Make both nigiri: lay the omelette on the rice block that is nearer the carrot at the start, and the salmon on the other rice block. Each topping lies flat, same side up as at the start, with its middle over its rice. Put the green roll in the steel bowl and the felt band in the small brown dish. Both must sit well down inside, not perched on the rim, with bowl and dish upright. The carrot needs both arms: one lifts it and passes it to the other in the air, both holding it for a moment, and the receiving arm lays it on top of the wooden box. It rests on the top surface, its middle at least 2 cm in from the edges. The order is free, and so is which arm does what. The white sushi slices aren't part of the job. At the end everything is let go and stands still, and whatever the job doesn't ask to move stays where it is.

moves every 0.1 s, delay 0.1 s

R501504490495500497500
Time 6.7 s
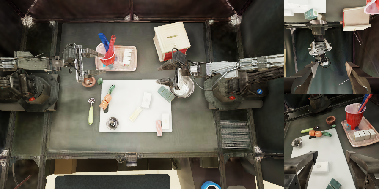C575 R515702329411546506484481403058 L460688338597520512489496599057

R503508480490500494500
R504511464482501488500
R503512454477503484500
R503512450475507480500
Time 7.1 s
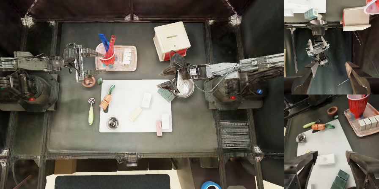C575 R517706322417556500478468408058 L460688338597520512489496599057

R503512450477510477500
R503511452481513475490
R503511453484515474490
R503511454488519474494
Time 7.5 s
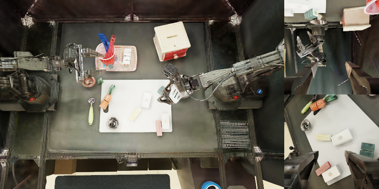C575 R519713305437577492451452427051 L460688338597520512489496599057

R504510454491521475500
R505510454496523476500
R505511453499524477500
R505514452504525478500
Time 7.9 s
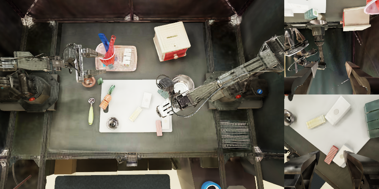C575 R522719290464593497418467453048 L460688338597520512489495599057

R505515452508526480500
R505521457511524483500
R504525462513521485500
R502525476509512492500
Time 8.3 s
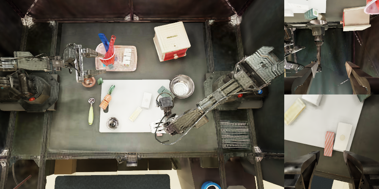C575 R524728275491599514402494483048 L460688338597520512489495599057

R500522486504504497500
R498510493
R497499495
R498494495
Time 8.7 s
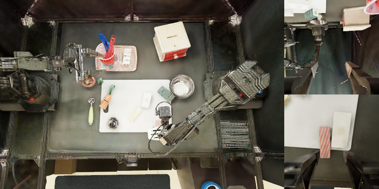C575 R525737272500598520400502490048 L460688338597520512489495599057

R498493496
R498493495
R498493496
R498493496
R498494497
R499495498
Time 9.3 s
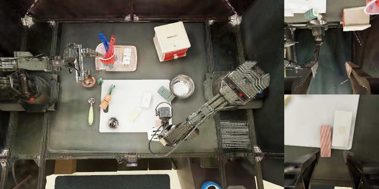C575 R525737271499598520401501490048 L460688338597520512489495599057

R499496499
R500498499
hold
hold
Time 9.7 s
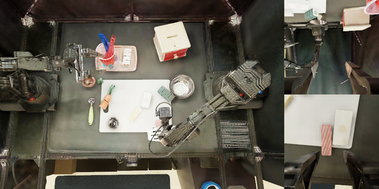C575 R525736271498598520401500490048 L460688338597520512489495599057

hold
R495507500
R490514499
R491522500
R493527503
R495525504
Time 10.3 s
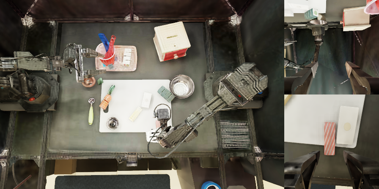C575 R523739269497598519401499489048 L460688338597520512489495599057

R497523504
R499516506
R500511506
R501508506
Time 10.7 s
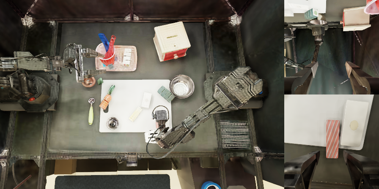C575 R521743268496598519401498488048 L460688338597520512489495599057

R501508507
R502508507
R501505506
R502504504501500499460
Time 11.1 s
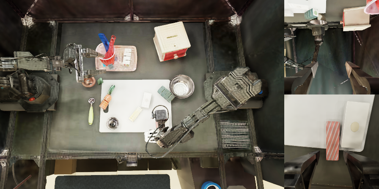C575 R521745269497598519401499489048 L460688338597520512489495599057

R501502502500500500460
R501501501500500500466
R500501500500500500476
R500501500500500500476
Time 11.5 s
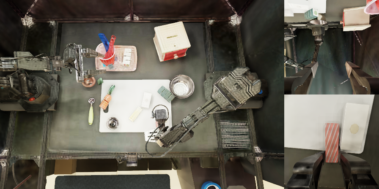C575 R521745270497598520401500489025 L460688338597520512489495599057

R501501500500500500476
R500501500
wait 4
R500493500
R500485500
R503470503500502500490
R504456504499504501490
R512458513498507502490
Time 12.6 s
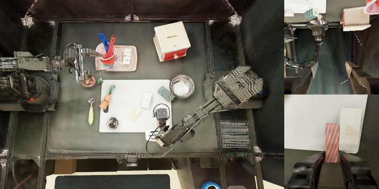C575 R523741271499598521400501491025 L460688338597520512489495599057

R521467521498509502490
R518488519499507501490
R512505512499503501490
R505508505
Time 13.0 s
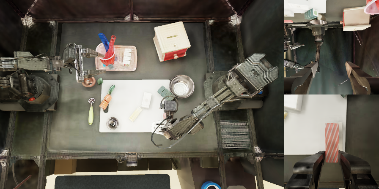C575 R529733277500598521400500499025 L460688338597520512489495599057

R502502501
R499498500
R499497500
R499496499
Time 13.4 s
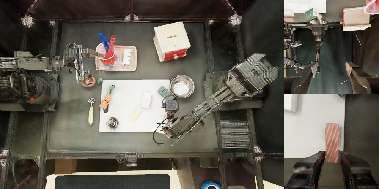C575 R530735278500598520400500499025 L460688338597520512489495599057

R499496499
R499497499
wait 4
R500505499
R500510499
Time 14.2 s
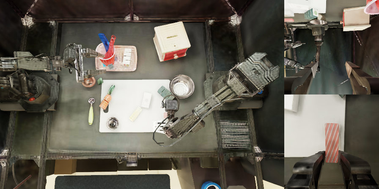C575 R529734278499598520400499499025 L460688338597520512489495599057

R501514500
R502516502
R503513502
R503509502
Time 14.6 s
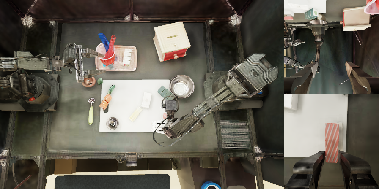C575 R529737278498598519400498500025 L460688338597520512489495599057

R503507502
R503507503
R503507503
R502504502
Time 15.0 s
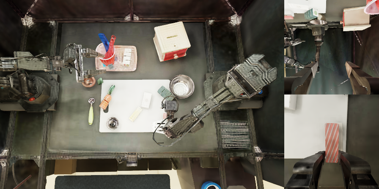C575 R529738278498598519400498500025 L460688338597520512489495599057

R501502501
hold
hold
hold
R500500500500500500520
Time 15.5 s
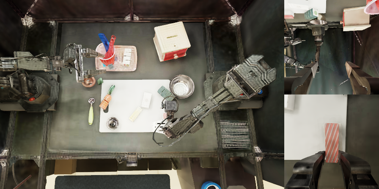C575 R529739278499598520400499499025 L460688338597520512489495599057

R500500500500500500520
R500500500501500499517
hold
R499490500
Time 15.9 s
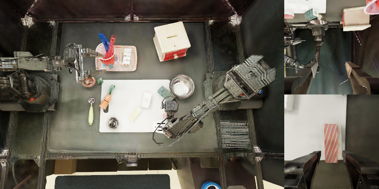C575 R530739278500598520400500500044 L460688338597520512489495599057

R498480499
R497467511496492498500
R496458523492484495500
R494464545487476491500
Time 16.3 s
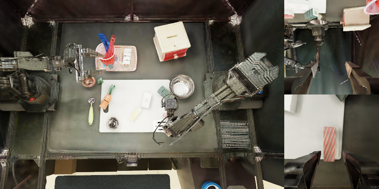C575 R530733281502598519400503492044 L460688338597520512489495599057

R495474560485470487500
R498483568484467485500
R499487568484466485500
R500498563485470486500
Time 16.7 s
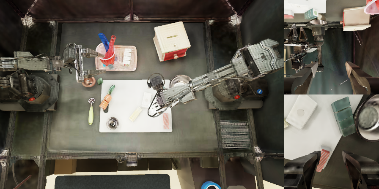C575 R529725302514599505414515451044 L460688338597520512489495599057

R497506558487473488500
R496517536492484493500
R495523516496494498500
R495515502
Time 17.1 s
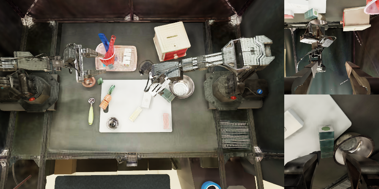C575 R529728321527596498433517428044 L460688338597520512489495599057

R498508499
R499502499
hold
hold
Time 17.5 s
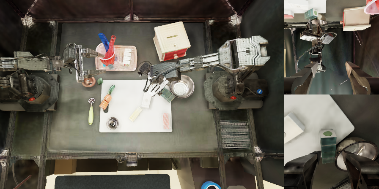C575 R528731321526596498434517427044 L460688338597520512489495599057

hold
hold
hold
hold
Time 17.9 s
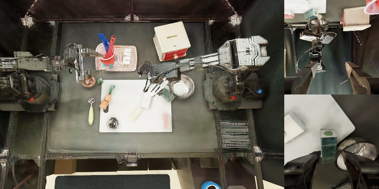C575 R528731321526596498434516426044 L460688338597520512489495599057

hold
R500507500
R500515500
R500520501
R500521501
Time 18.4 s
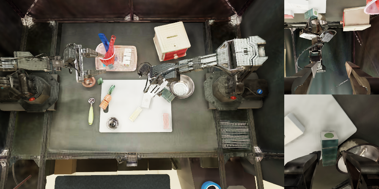C575 R528734321526596498434516426044 L460688338597520512489495599057

R499517501
R499514501
R500508501
R501503500
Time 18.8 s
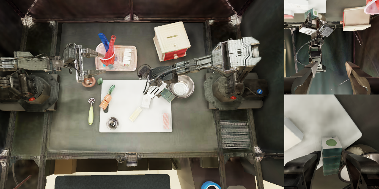C575 R528740321526596498434516426044 L460688338597520512489495599057

hold
hold
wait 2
R500500501500500500460
R500500501500500500460
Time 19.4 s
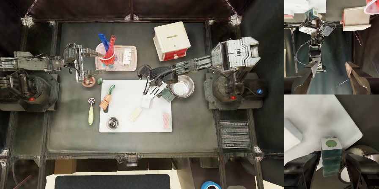C575 R528741321526596498434516426042 L460688338597520512489495599057

R500500500500500500461
R500500500500500500461
R500500500500500500461
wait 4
R500491500
R500481500
R502462497500501501490
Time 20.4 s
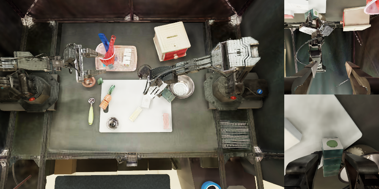C575 R529740321528596497435517426039 L460688338597520512489495599057

R502446492500503502490
R517449476500506503490
R531459460500509503490
R547477454500509502490
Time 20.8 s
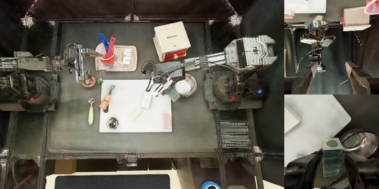C575 R533726317527596496430517431039 L460688338597520512489495599057

R556489456500509501490
R539496500500509500490
R520498539499509500490
R503503562500510500490
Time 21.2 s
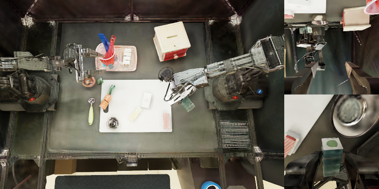C575 R549721309526596493423516438039 L460688338597520512489495599057

R498506566500510500490
R497514545500505500490
R497520527
R497515510
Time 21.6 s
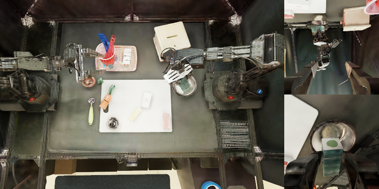C575 R549724329524597490417515446039 L460688338597520512489495599057

R499507503
R500502500
hold
hold
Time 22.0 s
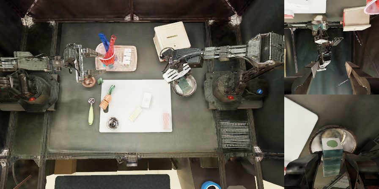C575 R548727331524596490417515446039 L460688338597520512489495599057

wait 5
R504506504
R508513508
R508520508
R506523505
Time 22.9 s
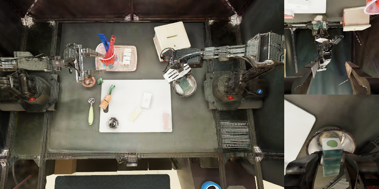C575 R550730332525596490418515446039 L460688338597520512489495599057

R503521502
R501517501
R501510500
R501505500
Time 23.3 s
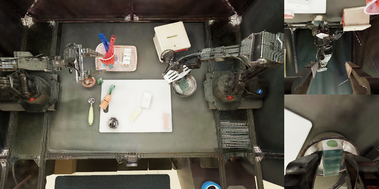C575 R551736333524596490417515446039 L460688338597520512489495599057

R501502500
hold
hold
hold
R501500500500500500519 L504505494504502504500
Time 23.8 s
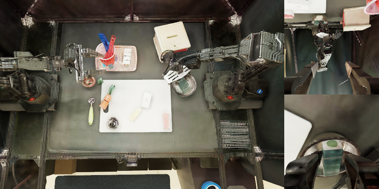C575 R551737333525596490417515446039 L460688338597520512489495599057

R500500500500500500519 L508509489509505507500
R500499500500500500516 L514513480516509512500
L518515477522512516500
R500492500 L520518473526515519500
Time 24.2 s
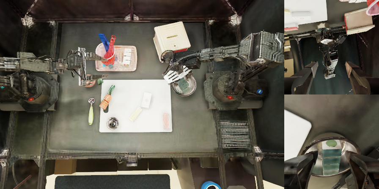C575 R551737333525596490417516446056 L463693333595530508498479598057

R500484500 L521518474528516519500
R497468501500502501500 L520517475529517519500
R493455502500504502500 L519516476528518519500
R477449505498517505500 L519515477528519519492
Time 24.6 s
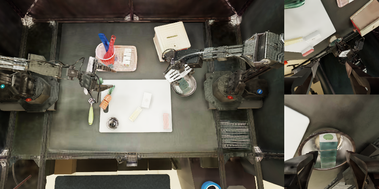C575 R552731333526596489418517446056 L470701323586551502528449581057

R463448507497529507500 L518514477529520519492
R455453509496536508500 L518514478528522519495
R452457509495537508500 L517513478526523519500
R451461508494538508500 L517512478524523519500
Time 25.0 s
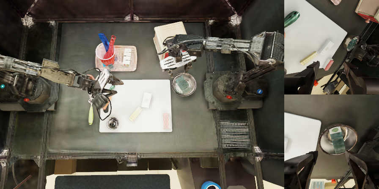C575 R541715335515597479403510477056 L476708315571570503562436545049

R451463509494538508500 L517512478523523519500
R451464509495534508500 L518512477521524519500
R452464509495531507500 L518512477520525520500
R461470507496523506500 L518513476518527520500
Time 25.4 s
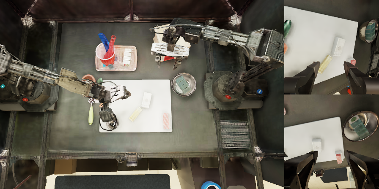C575 R526703338496595470403503522056 L481715307552585507585448502049

R469475506498516505500 L518514475518528521500
R481483504499509504500 L518516474515528521500
R490490502500504502500 L518518473514528521500
R494494501 L516522477511526521500
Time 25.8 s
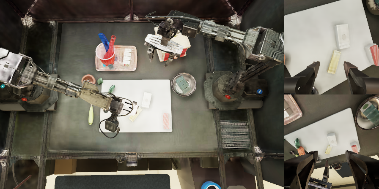C575 R517697339487594469408500539056 L487724298530595513589478460049

R495494501 L514524480509524520500
R495494501 L510522488505514512500
R495494501 L506519494502506504500
R497496500 L504507497
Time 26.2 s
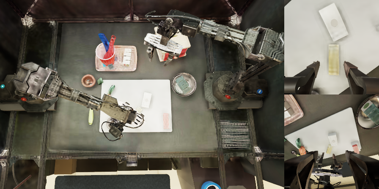C575 R517697340486594469408500540056 L491736292512598518578502437049

R498498500 L504496499
L503491500
L502490500
L502489500
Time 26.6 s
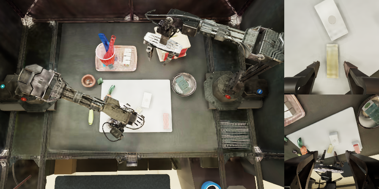C575 R516696340485594469409499541056 L491739291511598518577503436049

L502489500
L502490500
L503490500
L502491500
L502492500
L502496500
L501498500
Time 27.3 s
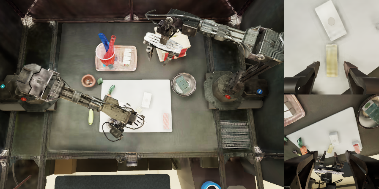C575 R516696340485594469409499541056 L492737291513598518577502436049

hold
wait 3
L499507502
L498513503500499500500
L497519504
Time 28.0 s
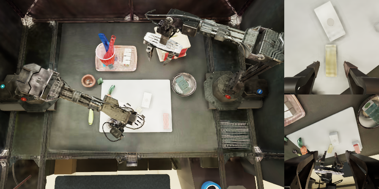C575 R516696340485594469409499541056 L492737291514598517577500436049

L495525504
L494526504
L493528505501499503500
L492523505501499504500
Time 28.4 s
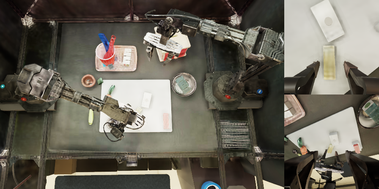C575 R516696340485594469409499541056 L493740291516597516577498436049

L493519505501499504500
L493516505501498504500
L493516505501498504500
L494515505501499503500
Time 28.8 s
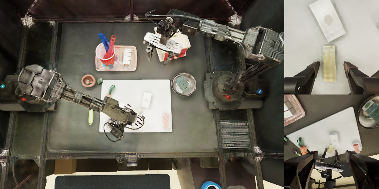C575 R516696340485594469409499541056 L493741291516597516576499436049

L494514505501499503500
L495511504501499503460
L496507503500499502460
L497506502500499501465
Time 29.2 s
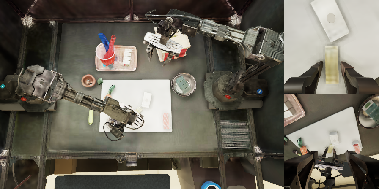C575 R516696340485594469409499541056 L492743292514597518577501436031

L498506501500499501473
L498507501500499501473
L498506501500500501473
L498506501
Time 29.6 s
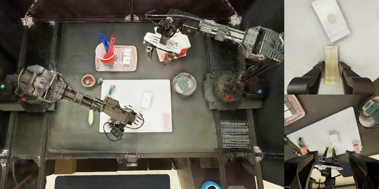C575 R516696340485594469409499541057 L492743292514597518577501436027

L498506501
L498506501
L498507501
L497506501
L498506501
L498506501
L498506501
L498496501
L498486501
L494466506499494501490
L493447511499488499490
L502449529499480497490
L510463546499474497490
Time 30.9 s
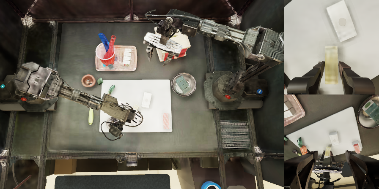C575 R516696340485594469409499541057 L488735295509598519583504444027

L533480543499473497490
L553488534500475497490
L545506517500485499490
L529516507500494499490
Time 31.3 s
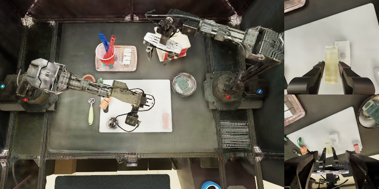C575 R516696340485594469409499541057 L500729309504598522596502473027

L515510500
L508501499
L506496499
L505496499
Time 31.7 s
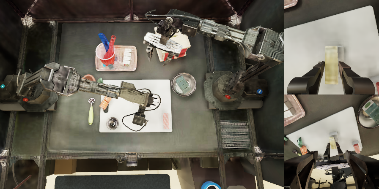C575 R516696340485594469409499541057 L504734310503597522597503475027

L505497499
L504496499
L503497499
L502498500
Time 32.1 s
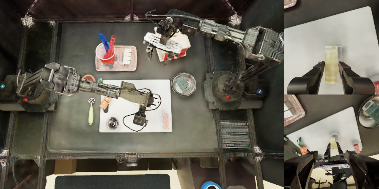C575 R516696340485594469409499541057 L505733310504597522597501475027

L501499499
L501499500
hold
hold
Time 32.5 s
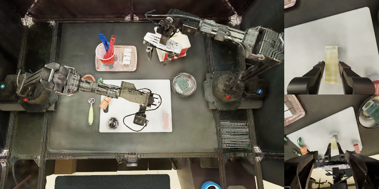C575 R516696340485594469409499541057 L505733310505597522597501475027

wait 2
L499506500
L499511500
L498515500
L496516501
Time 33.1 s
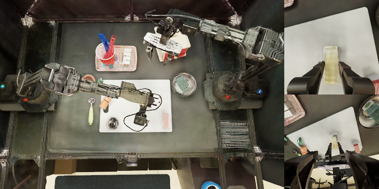C575 R516696340485594469409499541057 L506733310506597521597499475027

L496512501
L496509501
L495506501
L496505501
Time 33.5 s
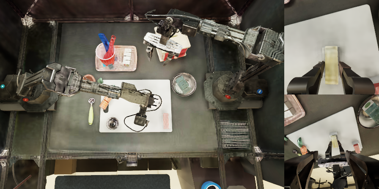C575 R516696340485594469409499541057 L506736309506598521597499475027

L496505501
L496505501
L497504501
L498502500
hold
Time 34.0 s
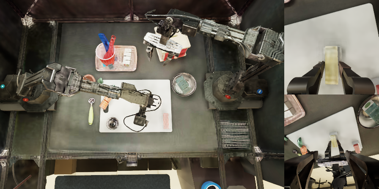C575 R516696340485594469409499541057 L505737310505598521597500475027

hold
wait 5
L499500500499500501520
L499500500500500501520
L500499501500500500516
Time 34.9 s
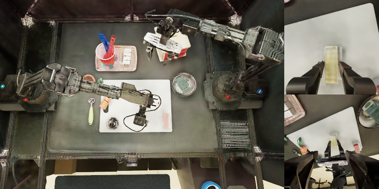C575 R516696340485594469409499541057 L505737310505598521597501475037

L501498501
L501489501
L501481501
L489469504499506500500
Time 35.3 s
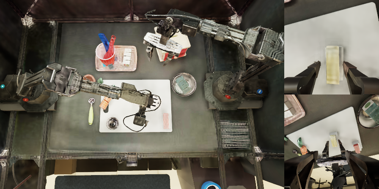C575 R516696340485594469409499541057 L504737310503598522597502476046

L479458507498512499500
L459462512497521500500
L443474517497527502500
L434486519497531501500
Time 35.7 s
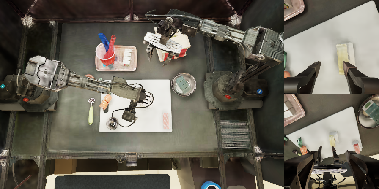C575 R516696340485594469409499541057 L494728313504598519590505457046

L432491519496533500500
L432494522497532497500
L432496523498530496500
L435497530500525493500
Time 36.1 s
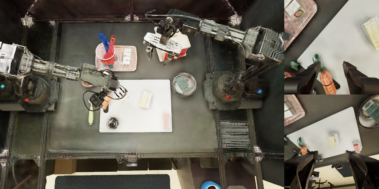C575 R516696340485594469409499541057 L470725320510599512564503423046

L437499534501520492500
L446512535501513496500
L455523534501509500500
L472531520500504502500
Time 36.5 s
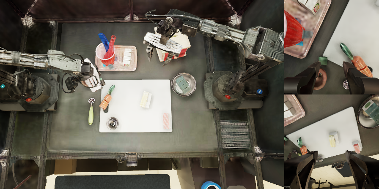C575 R516696340485594469409499541057 L449725332520598510543500410046

L486532509
L495523500
L496515498
L496508498500501503500
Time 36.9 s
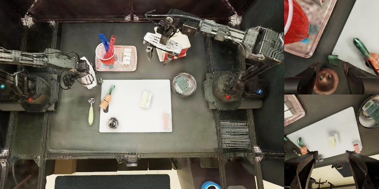C575 R516696340485594469409499541057 L445732336521597509541500409046

L496507499500501503500
L497507499
L497506499
L498504499
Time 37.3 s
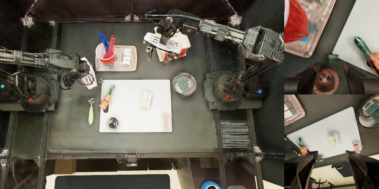C575 R516696340485594469409499541057 L444734336519598509541500409046

hold
hold
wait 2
L500507499
L500515499
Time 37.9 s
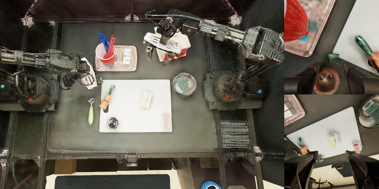C575 R516696340485594469409499541057 L444735336518598509541501409046

L500519500
L500520500
L500516500
L500513500
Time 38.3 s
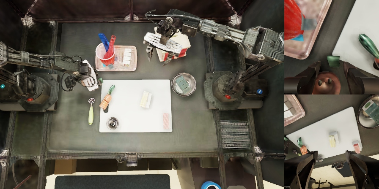C575 R516696340485594469409499541057 L444741336518598509540501409046

L500508500
L500504500
hold
hold
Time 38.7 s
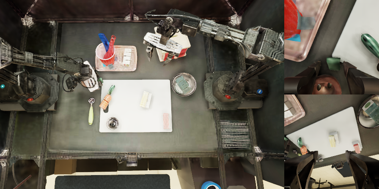C575 R516696340485594469409499541057 L444744336518598509540501408046

hold
hold
L500499500499499500460
L499500500499499500460
L500499500500499500468
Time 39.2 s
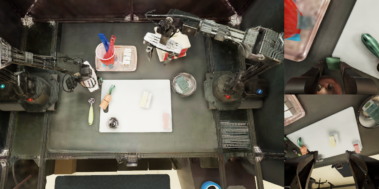C575 R516696340485594469409499541057 L444744336518598509541500409026

L500499500500500500480
L500499500500500500480
L501499501500500499481
hold
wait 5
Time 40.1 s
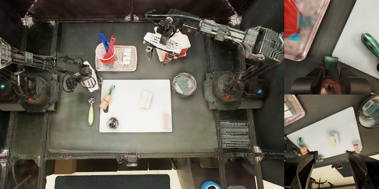C575 R516696340485594469409499541057 L444744336518598509541500409020

L500491500
L500483500
L498468500498491498490
L497456500496482496490
L486459500493470499490
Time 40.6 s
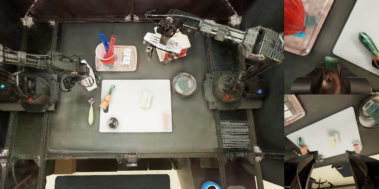C575 R516696340485594469409499541057 L442737336519598508546499411020

L474469500490463503490
L470488500490464509490
L471503500491468514490
L481515500494479512490
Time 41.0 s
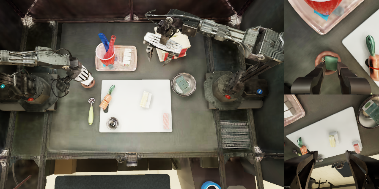C575 R516696340485594469409499541057 L433729335510599505579495438020

L493521501496488508490
L500521501498495504490
L500521501499497503490
L499514500
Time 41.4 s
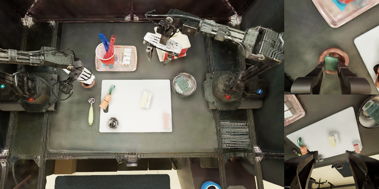C575 R516696340485594469409499541057 L430735335501600501586500449020

L499508501
L498504500
L498504500
L499503501
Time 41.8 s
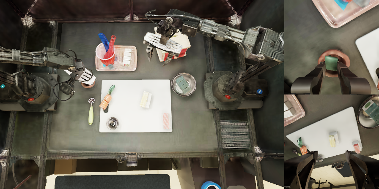C575 R516696340485594469409499541057 L430737335500600501587500450020

L499503500
L499502501
L499502501
hold
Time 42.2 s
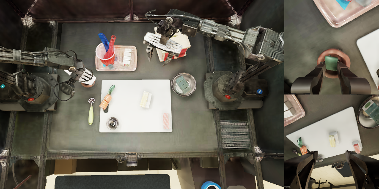C575 R516696340485594469409499541057 L429737335499600501587501451020

hold
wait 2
L500500501500500500514
L500500500500500500508
L500499500500500500506
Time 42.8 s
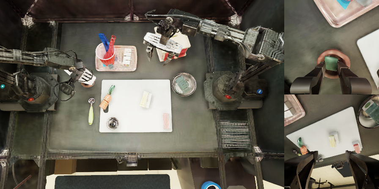C575 R516696340485594469409499541057 L429737335499600501587501451025

hold
L501491500
L501483500
L508470492502499498509
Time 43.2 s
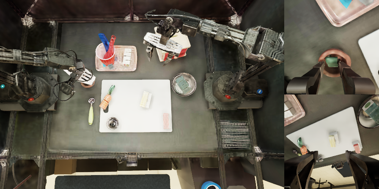C575 R516696340485594469409499541057 L428737335498600501587502451028

L517461484504498496509
L529466464508497494524
L538473451511496493520
L543481442512497492511
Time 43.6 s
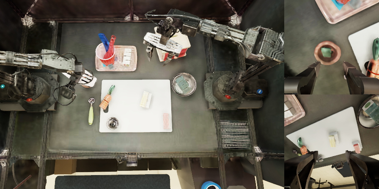C575 R516696340485594469409499541057 L434727328500600507591503458050

L544486441513497492500
L541499447511497493500
L536510452509498494500
L525517470505500496500
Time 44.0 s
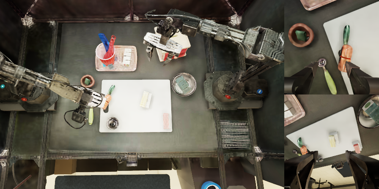C575 R516696340485594469409499541057 L446726309506597522594502465056

L515519484502502497500
L509510493
L506502496
L504498496
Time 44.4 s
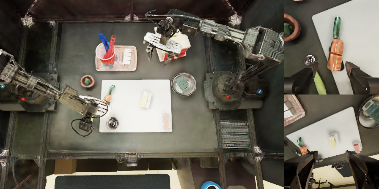C575 R516696340485594469409499541057 L451732304507596526594502465056

L503497496
L503496497
L503496497
L503496497
L503496497
L503496497
L503496498
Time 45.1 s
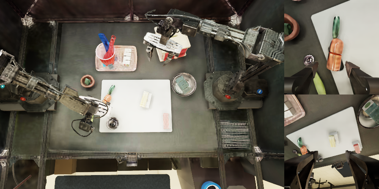C575 R516696340485594469409499541057 L451732303508596526594502465056

L502497499
L501498499
hold
hold
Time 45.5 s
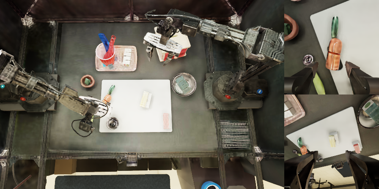C575 R516696340485594469409499541057 L451732303509596525594501465056

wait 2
L500508500
L500517500
L498524501
L495528502
L493526503501500503500
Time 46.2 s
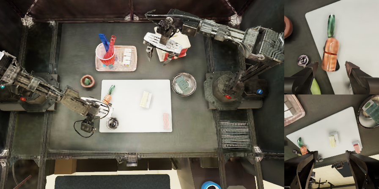C575 R516696340485594469409499541057 L453735302512596524594498465056

L493523503501500503500
L492517503501500503500
L492511503501500503500
L492509503502500503500
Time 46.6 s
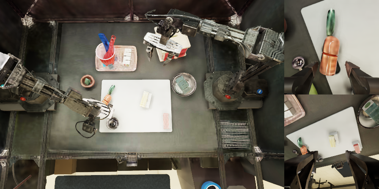C575 R516696340485594469409499541057 L454739302512596524594497465056

L492508503502500503500
L492508503501500503500
L492509504501500504500
L494506503501499503460
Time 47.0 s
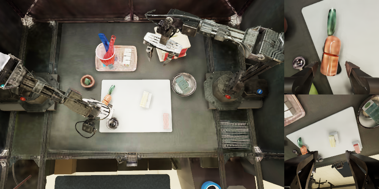C575 R516696340485594469409499541057 L453740302511596525594498465056

L496504502501500502460
L498502501500500501460
L499501501500500500465
L499501501500500500466
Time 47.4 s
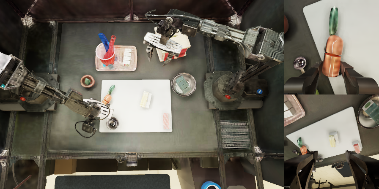C575 R516696340485594469409499541057 L452741302510596525594500465035

L499501501500500500466
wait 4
R491499495 L499493500
R481498489 L499484500
R465497478 L505470502
R453496471500499501500 L515456502
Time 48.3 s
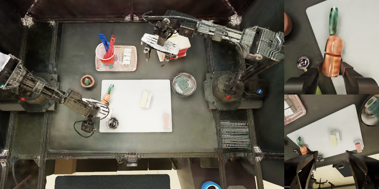C575 R512696338485594469409499541057 L451739303508596526593502465035

R449503467 L535450507499501497490
R450510466 L549450512499502497490
R466516475 L559453516499502497490
R481520483 L561458517
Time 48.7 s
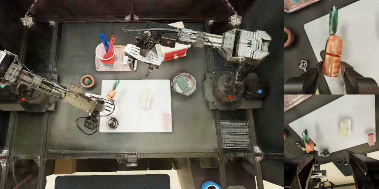C575 R495698327486594468408500540057 L461725305508596526592502461035

R492512494 L558462516499501498490
R497505497 L554464514
R501502498 L543470511499501498490
R502502499 L534475510
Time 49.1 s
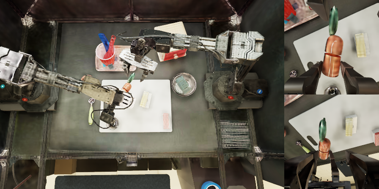C575 R491702324484594469408498540057 L479715310508596525591503459035

R502502498 L521483505
R502502498 L512487503499500497490
R502501498 L507489501500500497490
L506490501500500497490
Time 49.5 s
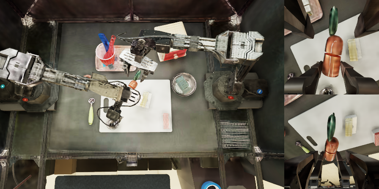C575 R492702324485594469409498540057 L484712312508597525591503459035

L506491502500499497490
L506491501499499497490
L504493501
L503494501
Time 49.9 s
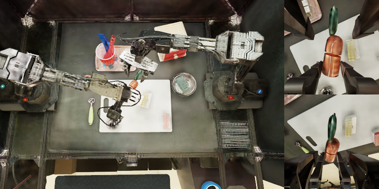C575 R492702324485594469409499540057 L485711312509596525591502459035

L502496501
L501497501
hold
hold
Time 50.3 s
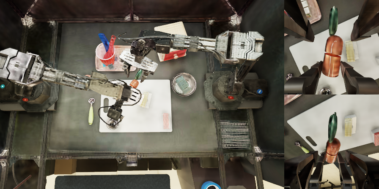C575 R492702324485594469409499540057 L486710312510596524591501459035

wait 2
R499507497
R498515495
R497522493
R497525492
R497524493
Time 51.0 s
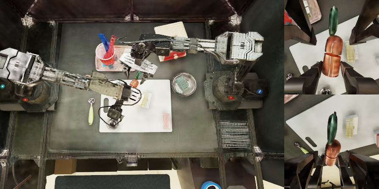C575 R491706322484594469409498541057 L486710312510597524591501459035

R498519494
R499513497
R500509498
R500507499
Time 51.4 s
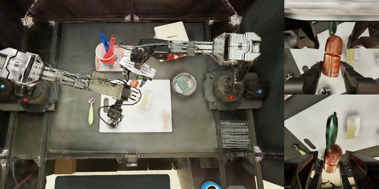C575 R491711321484594469409498541057 L486710312510596524591501459035

R500506499
R500506499
R500505499
R500504500500498499460
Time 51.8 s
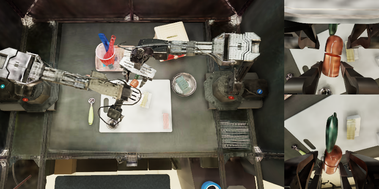C575 R491711321484594469409498541057 L486710312510596524591501459035

R500502499500498500460
R499500500500499500460
R499500500500500500464
R500500500500500500464
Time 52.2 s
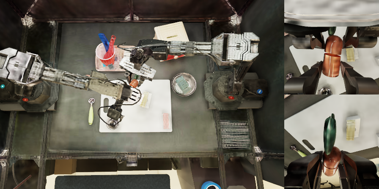C575 R491712320485594469408499540036 L486710312510597524591501459035

R500500500500500500464
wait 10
L500500500501500500519
L500500499501501500519
L500499500500501500516
hold
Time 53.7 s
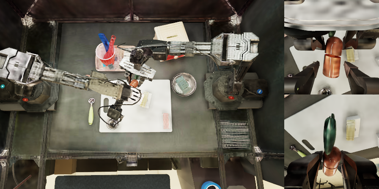C575 R491713320485594469408499540036 L486709313510596525591501459051

L499491496
L498483494
R506498510 L494464492496498501500
R512498520 L490450491492495501500
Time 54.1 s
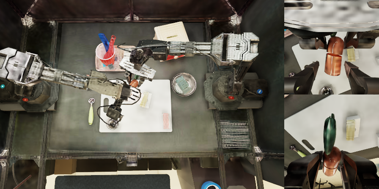C575 R491713320485594469408499539036 L485706312508597524592502460052

R525495536500500500490 L481442496486492503500
R534492550500500501490 L475441502481489505500
R540491558 L477453509484490505500
R543491561500500500490 L481465509488492503500
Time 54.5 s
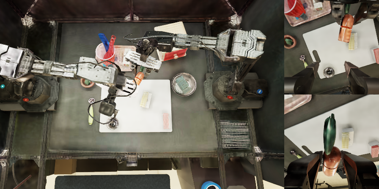C575 R499712332486594469407498536036 L478688311502600509595501469052

R544492560 L490480502493497501500
R545492560499500499490 L497490499496499500500
R545493559500499500490 L501497499
R546493559 L502498500
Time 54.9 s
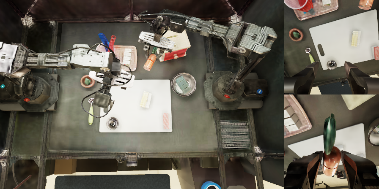C575 R513710353486594468406498534036 L474682313499600502597501474052

R546493559500500499490 L502498500
R546493559499500499490 L502498501
R542499558500500500490 L502499500
R539507556500500500490
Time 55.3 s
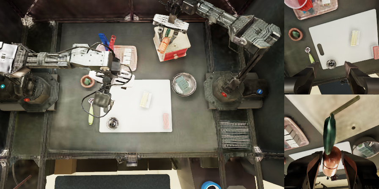C575 R529708374487594468405498532036 L474681312500600501597501474052

R527516539
R516523523 L501502501
R506523509 L501502501
R504523503 L501502501
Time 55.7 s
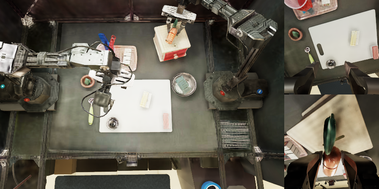C575 R537713386487594469405497531036 L474681313500600501597500474052

R504515501 L500502499
R504508500 L500502499
R504504500 L500502499
R504503500 L500502499
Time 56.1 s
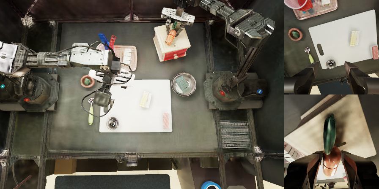C575 R537717387487594469405497531036 L474681313500600501597500474052

R504503500
R504503500
R503502500
R502502500
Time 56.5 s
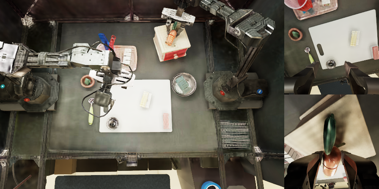C575 R538717387487594468405498531036 L474681313500600501597501474052

hold
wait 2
R500500500500500500520
R500500500499500499520
R500500500500500500517
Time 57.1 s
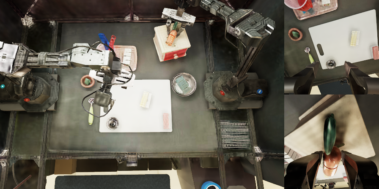C575 R538718387487594468405498532045 L474681313500600501597501474052

hold
R499491501
R500483500
R500469501
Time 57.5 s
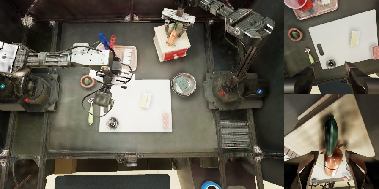C575 R538718386488594467405499531055 L474681313500600501597501474052

R498457503
R499457503
R498462502
R499474502
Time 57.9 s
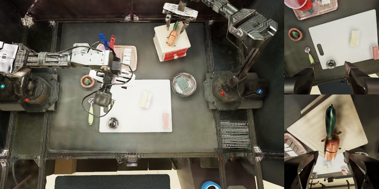C575 R538707386488593466405499531055 L474681313500600501597501474052

R499484502
R499490503
R499492503
R499492503
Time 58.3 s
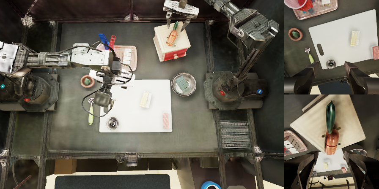C575 R539704386488593466405499531055 L474681313500600501597501474052

R498494501
R499496501
hold
hold
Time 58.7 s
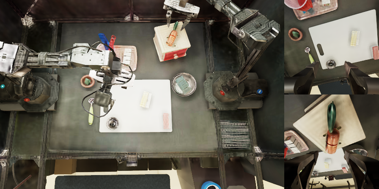C575 R538702387487594468405498531055 L474681313499600501597501474052

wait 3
L505509500501500500500
L511518500502500500500
L521534498505500499500
L527545498506500499500
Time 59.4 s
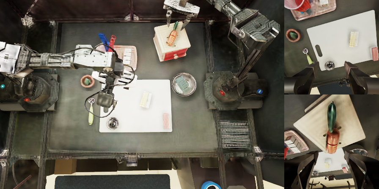C575 R538702387487594468405498531055 L477684313501600502597500474052

L532555496508500499493
L534559497509500499493
L534560497510500498500
L535560497510500498500
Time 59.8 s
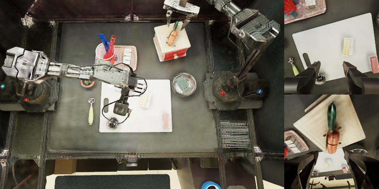C575 R538702387487594468405498531055 L489703312502599511597501475046

L533555497508501498500
L530550498507501498500
L521538499504500498500
L513528500502500498500
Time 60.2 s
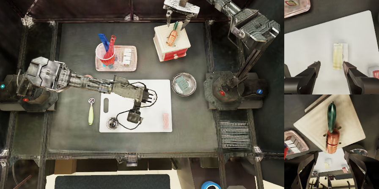C575 R538702387487594468405498531055 L500724310503598520597502474046

L506513500
L503502500
L501498501
hold
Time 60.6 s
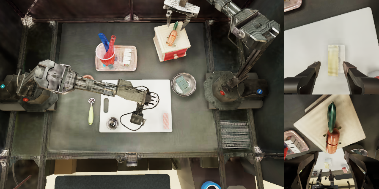C575 R538702387487594468405498531055 L502730310504598520597501474046

L500498502
L500497501
L500497500
L499498501
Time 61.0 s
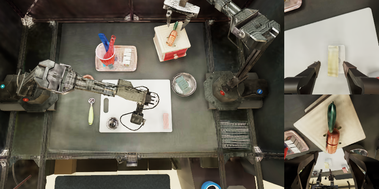C575 R538702387487594468405498531055 L502730310504598521597501474046

L499498500
L499497500
L500497500
L499497500
L499497500
L500497499
L501497500
hold
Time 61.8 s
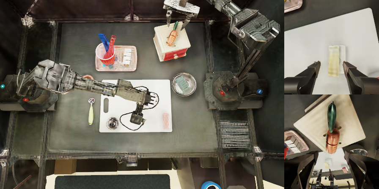C575 R538702387487594468405498531055 L502730310504598521597501474046

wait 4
L501508500
L500518499
L499523499
L498524500
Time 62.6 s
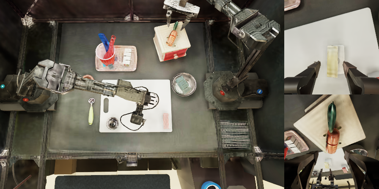C575 R538702387487594468405498531055 L503731310506598521597499474046

L497520501
L496518501
L496515501
L496515501501500503500
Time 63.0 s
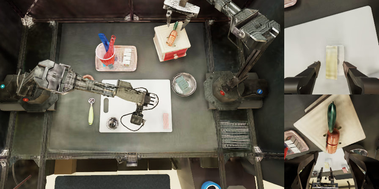C575 R538702387487594468405498531055 L503733310508598520597498474046

L496514501501500503500
L496514501501500503500
L497510501500500502460
L498506500500500501460
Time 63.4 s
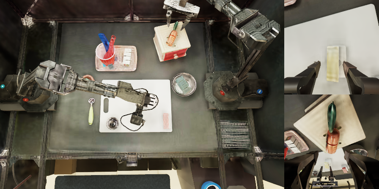C575 R538702387487594468405498531055 L502735310506598521597500474039

L499503500500500501469
L500503501500500501474
L500502501500500501474
L500502501500500501474
L500503500
hold
L500502500
L500502500
L500502500
L500502500
L500502500
L500502500
L500497500
L500491500
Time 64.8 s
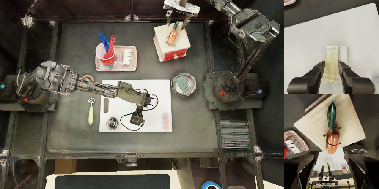C575 R538702387487594468405498531055 L502736310505598521597500474027

L504490500500499500490
L510489499500497499490
L512493498
L511497498
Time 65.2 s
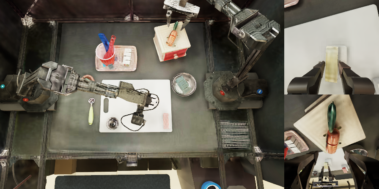C575 R538702387487594468405498531055 L502735310503598522597503476027

L509501498
L507502499
L504502499
L504500499
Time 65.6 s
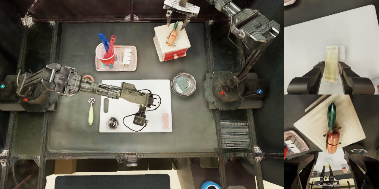C575 R538702387487594468405498531055 L504735310503597522597502476027

L503501499
L503500499
L503501499
L502501499
L503500499
L502501499
L502500499
L502500499
L502501499
L502501499499500499522
L502500499499500499522
L502500500499500499518
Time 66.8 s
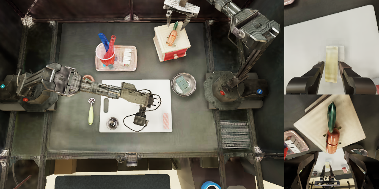C575 R538702387487594468405498531055 L505736310504598522597501476037

hold
hold
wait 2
L500490500
L500483500
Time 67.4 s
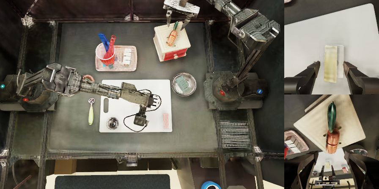C575 R538702387487594468405498531055 L505736309504598521597501476047

L498467501
L498452503
L483447512500501497500
L468450522500500496500
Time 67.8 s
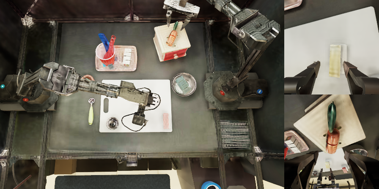C575 R538702387487594468405498531055 L502729310502598522597504476047

L459461529500500497500
L457471532
L466480525
L474486519
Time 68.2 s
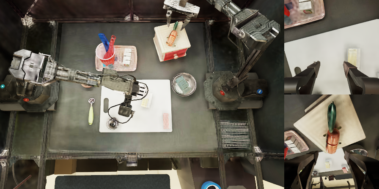C575 R538702387487594468405498531055 L488717318503598521597502476047

L485491511
L494493506
L499496504
L500496504
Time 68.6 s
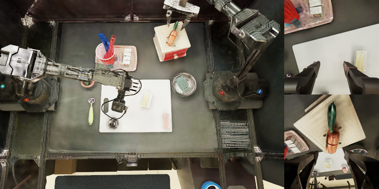C575 R538702387487594468405498531055 L483715321504598521597502476047

L500496504
L500496504
L500497503
L500499502
hold
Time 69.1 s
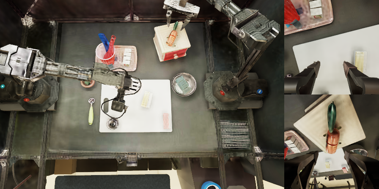C575 R538702387487594468405498531055 L483715322504598521597501476047

hold
hold
hold
hold
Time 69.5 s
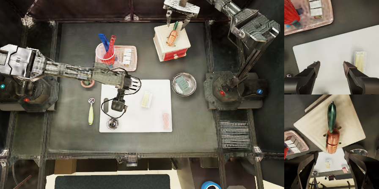C575 R538702387487594468405498531055 L483715322504598521597501476047

hold
hold
hold
hold
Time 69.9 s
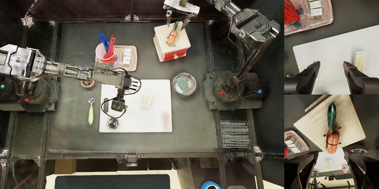C575 R538702387487594468405498531055 L483715322504598521597501476047

hold
hold
hold
hold
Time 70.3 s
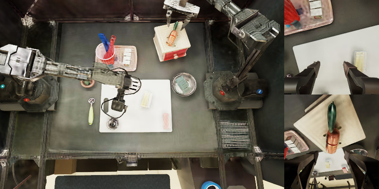C575 R538702387487594468405498531055 L483715322504598521597501476047

done
